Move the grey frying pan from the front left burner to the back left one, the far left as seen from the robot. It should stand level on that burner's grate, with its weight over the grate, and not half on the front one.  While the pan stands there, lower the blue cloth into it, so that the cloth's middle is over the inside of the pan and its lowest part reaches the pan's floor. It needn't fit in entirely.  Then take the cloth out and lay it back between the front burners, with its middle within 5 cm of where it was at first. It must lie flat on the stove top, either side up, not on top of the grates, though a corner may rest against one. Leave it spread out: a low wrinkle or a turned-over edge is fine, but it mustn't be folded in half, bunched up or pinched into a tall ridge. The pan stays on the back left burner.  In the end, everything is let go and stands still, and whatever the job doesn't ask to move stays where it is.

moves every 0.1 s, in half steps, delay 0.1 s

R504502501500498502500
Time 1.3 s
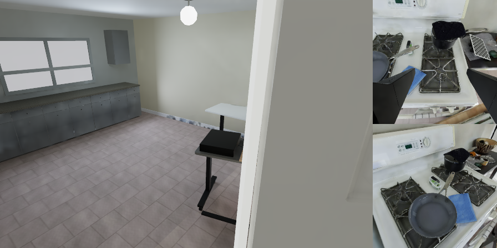C522 R826697738560563450437499422087

R515508507495490503500
R530516513492480506500
R545526520488470510500
R555532529483464513500
R565540537480456516500
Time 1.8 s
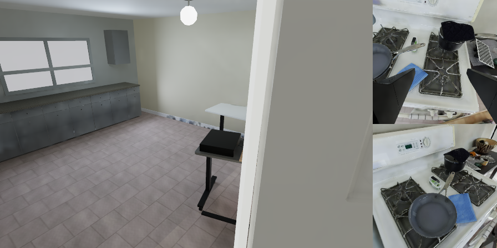C522 R833700741563563456449490414087

R571546547476450517500
R573552558472444516500
R573556566470440514500
R571558576468436513500
R567562583467436511500
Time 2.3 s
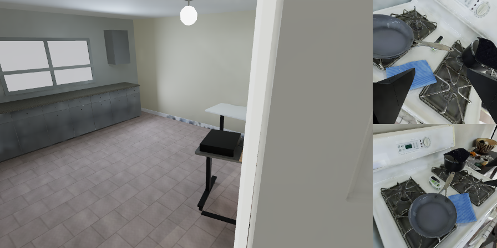C522 R851713755572565473496466406087

R562564590465436509500
R553564594466436507500
R544560594466438505500
R535556592469442503500
R526552586471446502500
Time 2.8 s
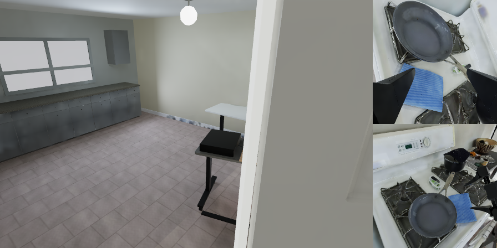C522 R864728777576565496546443432087

R518548582474450498500
R513542571476458497500
R507534559482466498500
R505524542486474499500
R503514525492484498500
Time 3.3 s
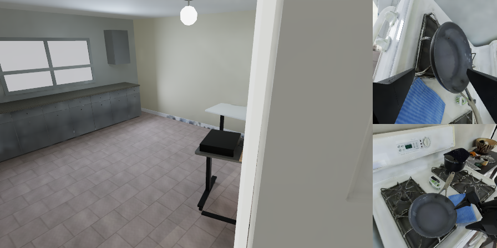C522 R868739795575566512565432465087

R500504510496494499500
hold
hold
hold
hold
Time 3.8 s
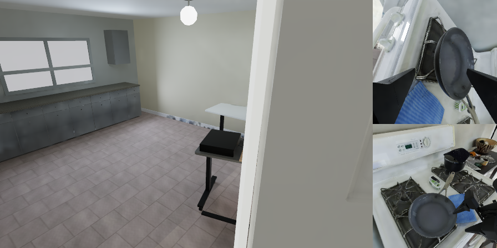C522 R868740797574566514566431470087

R508506502500500500460
R515512505502500500460
R517516506502500500466
R514510503500500500488
R512510503500500500507
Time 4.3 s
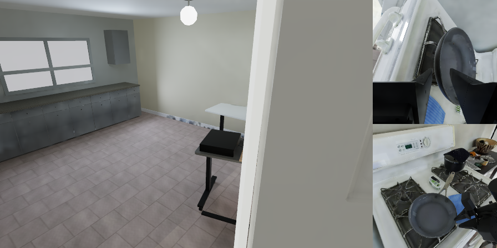C522 R871742798574566514567432470034

R514508503
R511508505
R510508502
R510508502
R510506502
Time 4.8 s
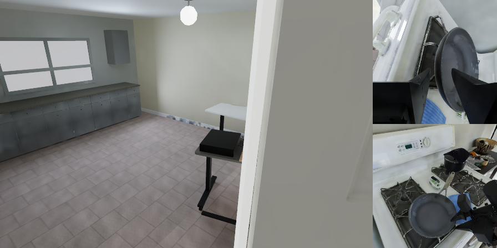C522 R873745798574566514567432470035

R508508502
R508506502
R508506502
R506502501
R504504501
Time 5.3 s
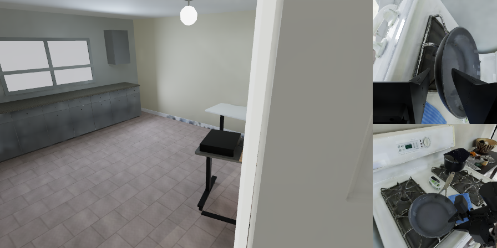C522 R875746799574566514567432470035

R506504501
R507508504
R508506502
R508506502
R508506502
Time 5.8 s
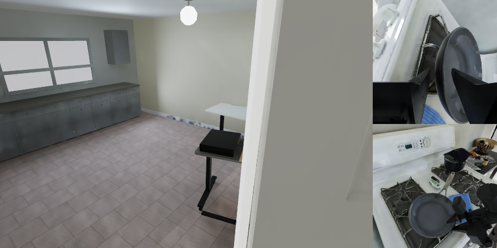C522 R877748800574566514567432470035

R506506501
hold
hold
hold
hold
R500500500500500500465
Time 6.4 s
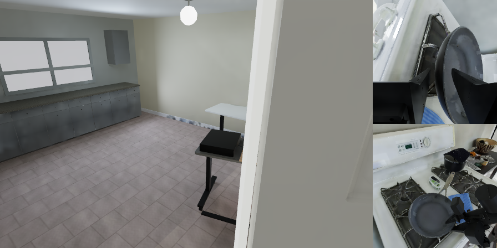C522 R877748800574566514567432470035

R500500500500500500465
R500502500500500500480
R500496500500500500492
R500496500500500500492
R502496500498500498492
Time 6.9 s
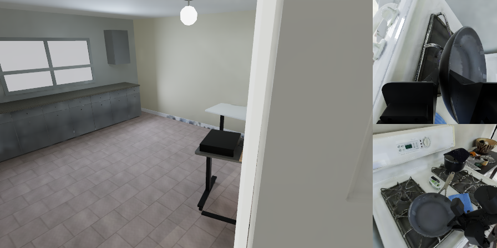C522 R877750800573567515568433469009

R502484500
R500472500
R502466500
R502466500
R500466500
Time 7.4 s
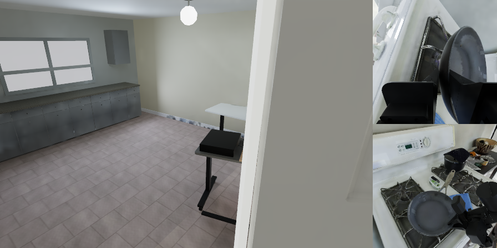C522 R877745800573567515567433469009

R500476500
R502488500
R502496500
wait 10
R505500497
R515496495502502502492
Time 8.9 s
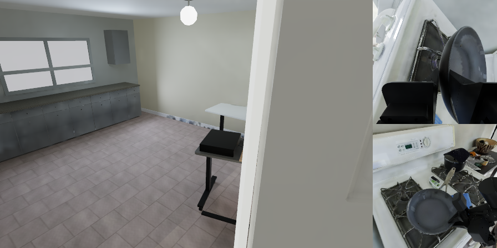C522 R877742800573566515567433469009

R533492489500504500492
R548488486500506500492
R562488481500508500492
R571486475500510500492
R578488472500512500492
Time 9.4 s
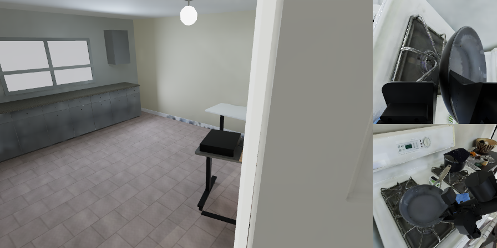C522 R888740797574567511566433467009

R581490469500512500492
R581494467502512500492
R580500465502514500492
R576504464500514500492
R570506464500512500492
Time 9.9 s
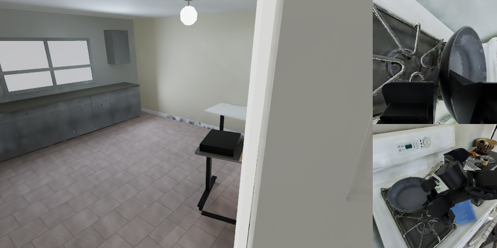C522 R908740789574567504562433459009

R563506465500512500492
R555510467500512500492
R546512469500510500492
R535512471500508500492
R528512478500508500492
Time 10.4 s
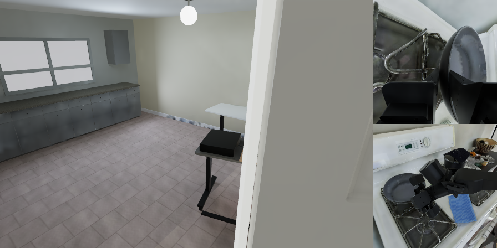C522 R922743781574568497559433454009

R520506484500506498492
R510504490
R503500495
hold
R502496500
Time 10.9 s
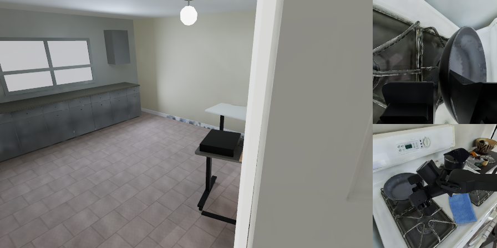C522 R925745778574567494557433452009

R500496498
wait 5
R502506500
R502508500
R502512500
R502512500
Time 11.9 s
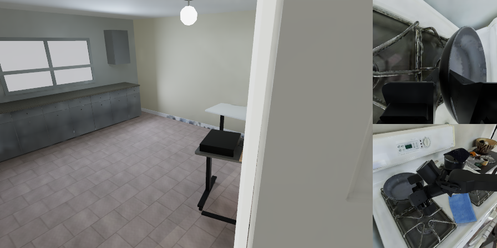C522 R926746778574567494557433452009

R502510500
R502510500
R502508500
R502510500
R502512498
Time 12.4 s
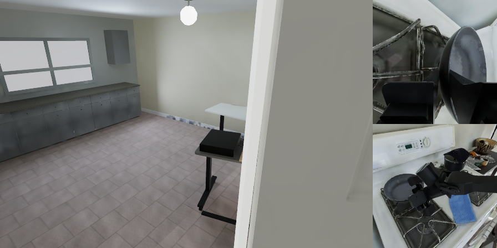C522 R926748778574567494557433452009

R502512500
R502512500
R502510498
R502508500
R500506500
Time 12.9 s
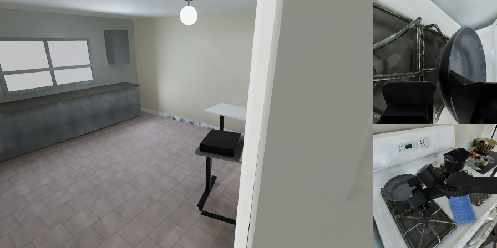C522 R927749777574567494556433452009

R500506502
R500508502
R500506502
R500504500
hold
R500502500500502502528
R498504500500502502528
R498502498500500500524
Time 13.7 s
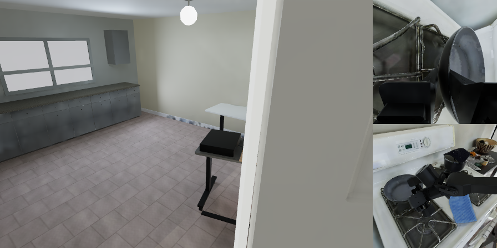C522 R927748777575566493556432452023

R498508502
R500506502
hold
hold
hold
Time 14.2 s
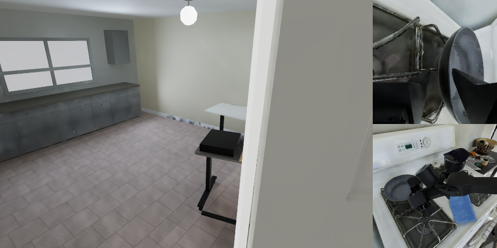C522 R927749777575566493556432452037

R489494502
R482486500
R476482499
R477480501
R479478501
R481476502
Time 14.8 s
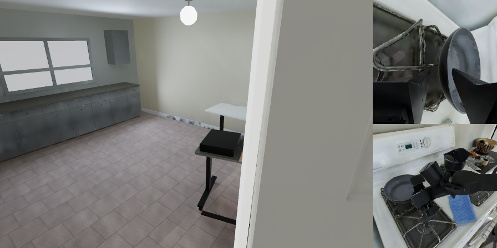C522 R922745778574566493556432452037

R481476502
R487484501
R487486501
R485482501
R489482502
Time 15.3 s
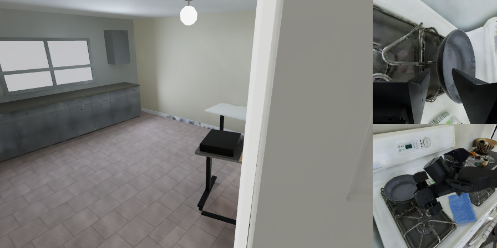C522 R919740778575566493556432452037

R496492501
hold
hold
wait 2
R494502499503502503500
R476506499511506507500
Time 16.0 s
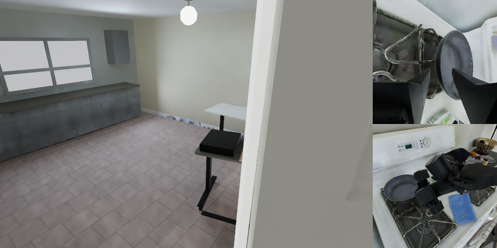C522 R918738778574566493556432452037

R448514496520512513500
R421522495529520519500
R398526498536526522500
R379530499539530525500
R365534507540534530500
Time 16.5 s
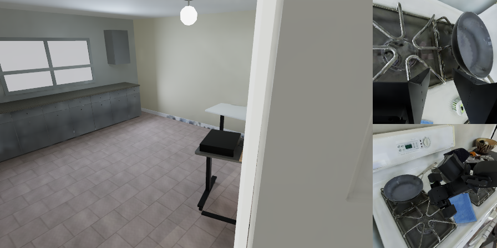C522 R896743778562578499554456428037

R360534510540536530500
R360536513539536529500
R367534515535534528500
R384530515527532525500
R411524513520526519500
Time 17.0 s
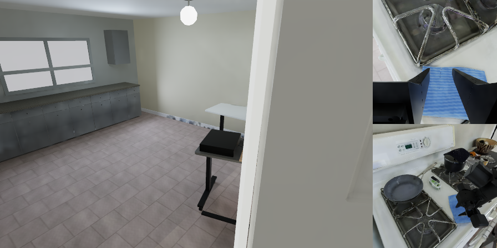C522 R866750781544589508536490407037

R447514509514514511500
R479504503505506503500
R496500501
hold
hold
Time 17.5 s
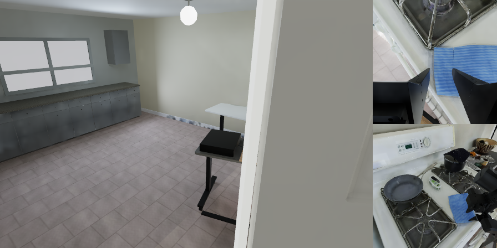C522 R856752782539591511527500404037

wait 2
R500508502500498500500
R502514500500496500500
R502518500
R502516502500496500500
R501516504
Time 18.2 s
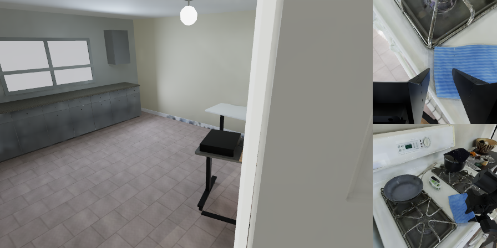C522 R856755782539591511529500404037

R503514503500496500500
R502514502
R502512502
R502510502500498500500
R502510502
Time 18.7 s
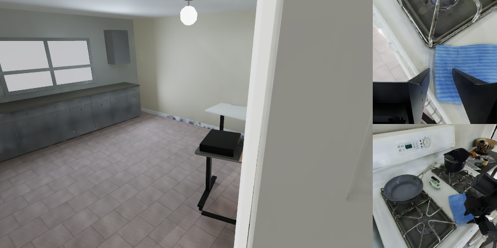C522 R857758783539591512531499405037

R500510502500496502500
R500510502
R502510500
R502510502500498500500
R502510502
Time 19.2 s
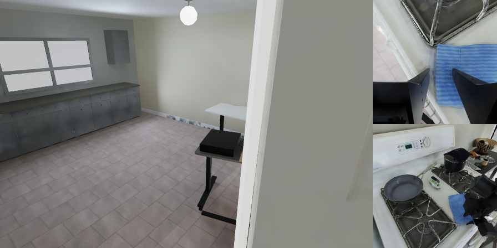C522 R857760783538592512533499405037

R502510502502498500500
R502510502
R500510502500496500500
R500508502
R500508502
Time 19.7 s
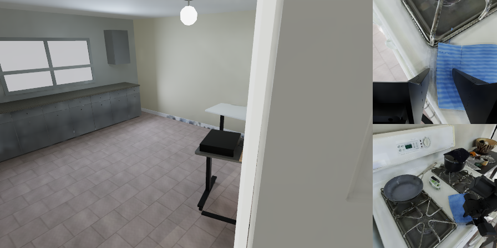C522 R857761783539591514535499406037

R500508502
R500508502
R500508502
R500508502
R500508502
R500508502
R500506502
R500508502
R500508502
R500508502
R500508502
R500508502
R500506502502500502464
R500502502502500502464
R500504500500500502479
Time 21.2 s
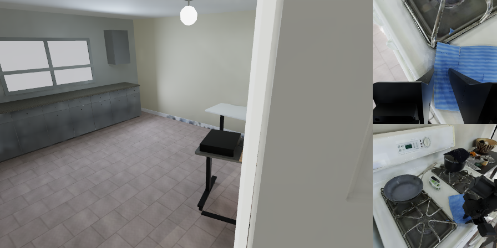C522 R858761784539591515535500406016

R496508499500502502492
R498506500500502502493
R498504500500500502493
R498504500500500502493
R498504502
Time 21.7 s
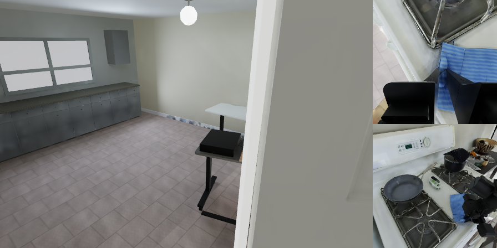C522 R858761784539591514535500406008

R498504502
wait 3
R502484498497502495493
R511438498491506484493
R517380496482510469493
R519332496479514456493
R504322499482518453493
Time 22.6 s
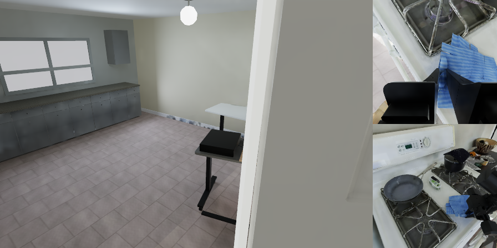C522 R859746783551586505529488405008

R494342501487516458494
R490396500492512472494
R496452501497504487494
R500488500
R502494500
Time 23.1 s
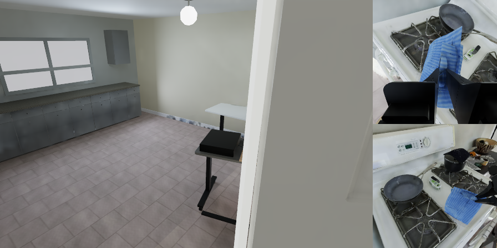C522 R859720783569572492515474405008

R500494500
R502494500
R502494500
R500496500
hold
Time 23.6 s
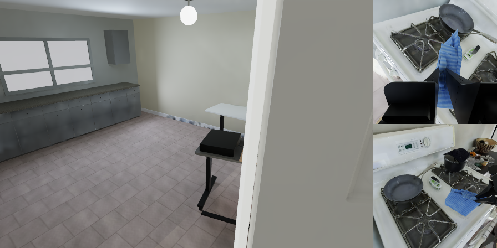C522 R859720783569571492515474405007

hold
hold
hold
hold
hold
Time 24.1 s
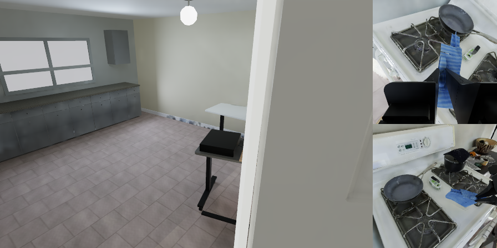C522 R859720783570571492515474405007

hold
hold
hold
hold
R506496501
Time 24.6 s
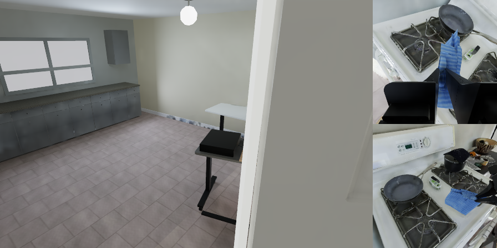C522 R859720783570571492515474405007

R519488496499502496494
R538474494499502494494
R556464490500502492494
R571454487498500489494
R583452486499500487494
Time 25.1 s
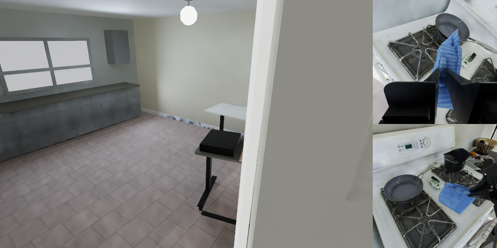C522 R868715782573568491514473405007

R594450484497502487494
R598450483497502485494
R599454479497502485494
R599458479499502485494
R595462480500502484494
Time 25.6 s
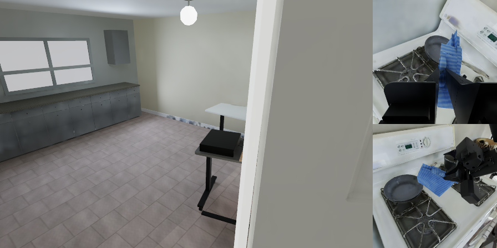C522 R892703778580559489509470405007

R586470481499502485494
R580476481497502487494
R569482483497500487494
R556486486498500489494
R545490490500500492494
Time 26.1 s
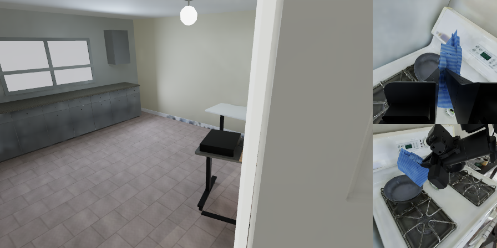C522 R912698773586549487504468406007

R532492493500502492494
R519498496
R509498498
hold
hold
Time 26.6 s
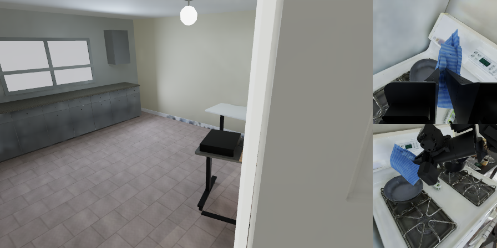C522 R918697772588545487503467406007

hold
hold
hold
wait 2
R517526496
R553584493
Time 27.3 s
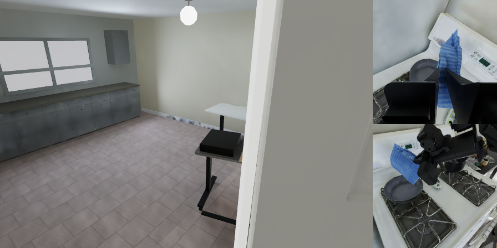C522 R918697771588545487503467406007

R574634488
R561626491
R528560496
R506508499
R500494500
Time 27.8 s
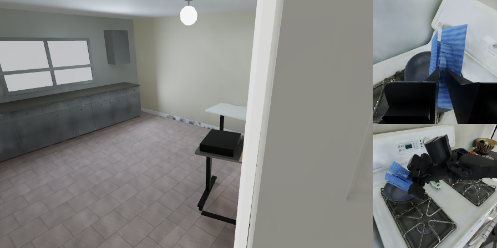C522 R930720770588546487503467406007

hold
hold
hold
hold
hold
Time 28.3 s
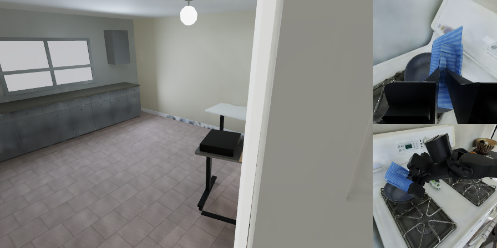C522 R930719770588545487503467406007

hold
hold
hold
hold
hold
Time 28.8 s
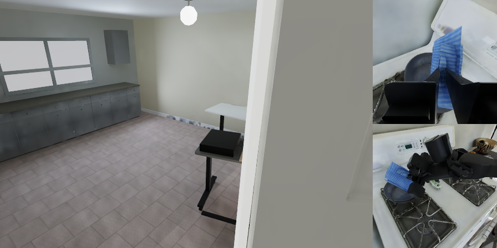C522 R930719770588545487503467406007

hold
R489488493495498503494
R462444479487492505494
R424400466477484509494
R390372461471480512494
R376372470468478513494
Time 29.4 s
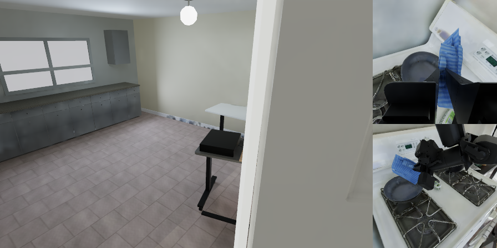C522 R919705765587548488511458410007

R382396477473480510494
R420436490482486506494
R466476498493494503494
R493500503
R502506502
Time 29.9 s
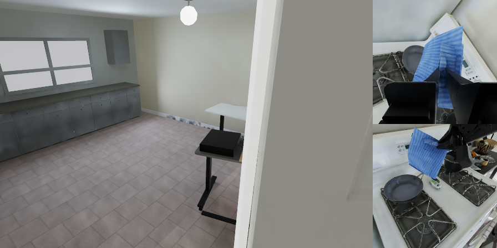C522 R900686761585551491524445420007

hold
hold
hold
hold
hold
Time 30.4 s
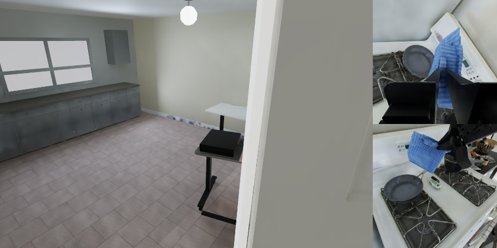C522 R900686761585551491525446420007

hold
hold
hold
hold
hold
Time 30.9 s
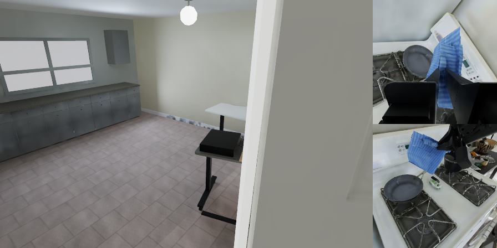C522 R900686762585551491525446420007

hold
hold
hold
hold
hold
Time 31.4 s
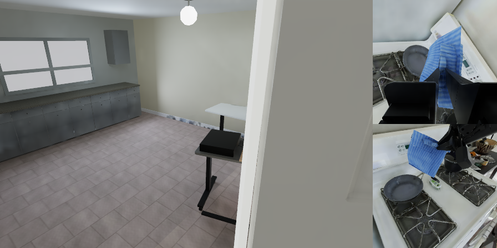C522 R900686762585551491525446420007

hold
hold
hold
hold
hold
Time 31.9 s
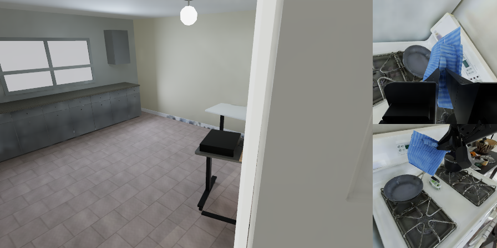C522 R900686761585551491525446420007

hold
hold
hold
hold
hold
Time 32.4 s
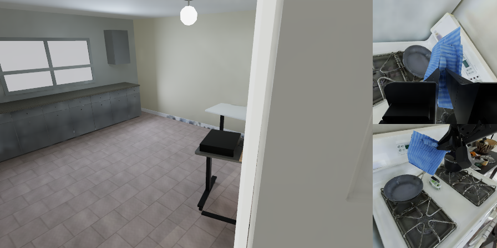C522 R900686761585551491525446420007

hold
hold
hold
hold
R497508493497498503494
R494536482491494512494
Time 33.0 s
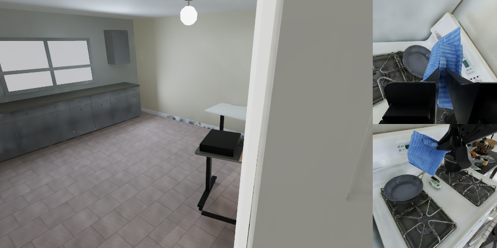C522 R900686761585552491525446420007

R485570466484486525494
R475598455478476534494
R466610451479470538494
R459608454481468537494
R458594460487470532494
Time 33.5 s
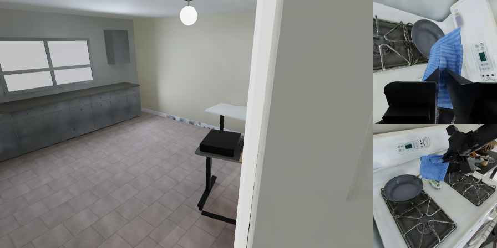C522 R894706752571570497551444435007

R462572469493476523494
R475546482497484514494
R489518493499492506494
R498504502
hold
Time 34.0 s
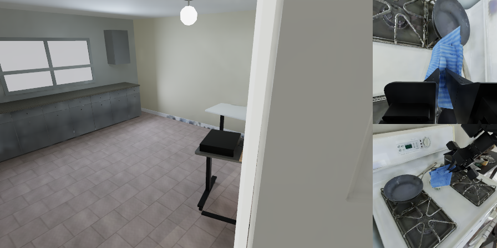C522 R887719747560580503568451446007

hold
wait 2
R497506503502500502494
R489524514506500508494
R476546525511500513494
R461570538516498520494
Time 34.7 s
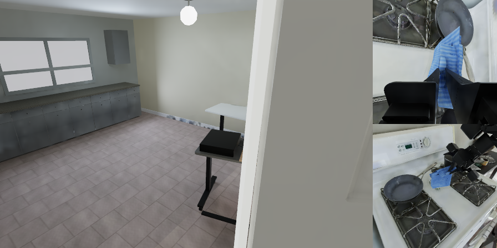C522 R885722748558582506570454445007

R448584548521498525494
R436592557524498530494
R424594563525500532494
R414592565525500532494
R411584566524500530494
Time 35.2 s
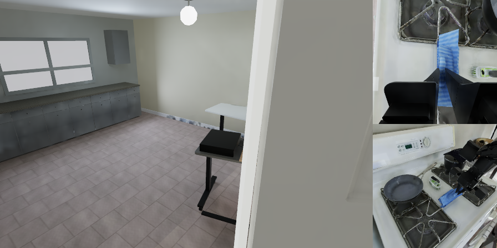C522 R870744762537590523578483440007

R414572563521500527494
R422556554517502524494
R437540541514502520494
R462524524508502512494
R486510509
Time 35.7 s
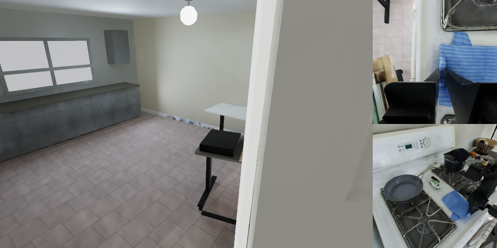C522 R850758776518591537578510438007

hold
hold
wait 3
R500500500502500500520
R500500500500500500520
R500500500500500500518
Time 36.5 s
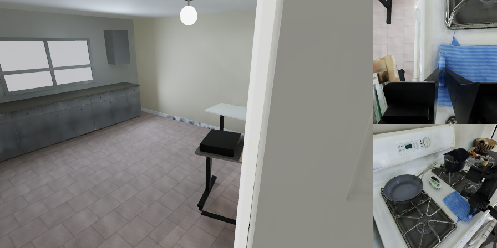C522 R850758776518591537578510438018

hold
hold
hold
hold
R496488501
R491478502
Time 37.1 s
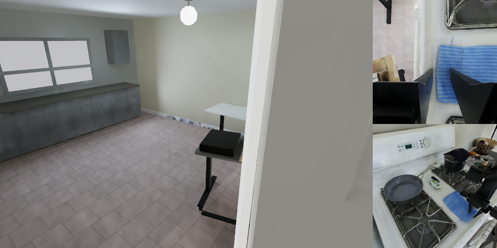C522 R850758776518591537578510438026

R489472502
R492476500
R489478502
R487476503
R487474503
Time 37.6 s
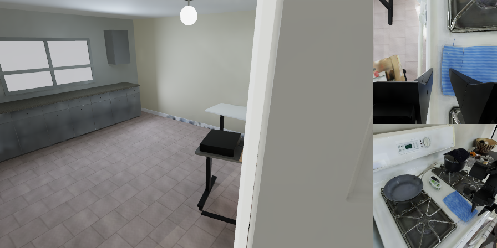C522 R847752777518591537578510438026

R487474503
R485474503
R491482502
R491482502
R489478504
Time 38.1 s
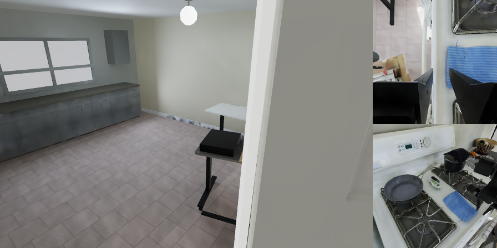C522 R844747777518591537578510438026

R487478503
R494488501
R500496500
hold
hold
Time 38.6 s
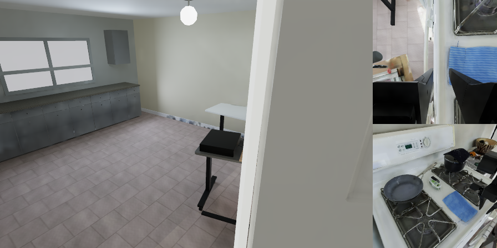C522 R842743778518591537578510438026

hold
hold
hold
hold
hold
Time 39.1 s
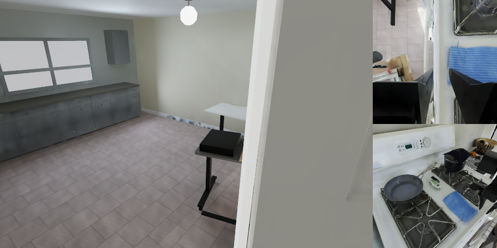C522 R842743778518591537578510438026

hold
hold
hold
hold
hold
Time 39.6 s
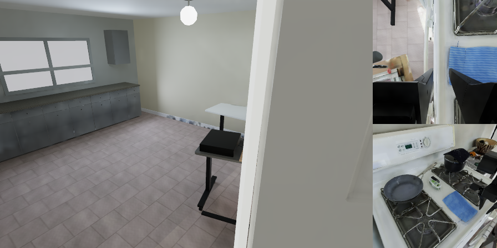C522 R842743778518591537578510438026

done
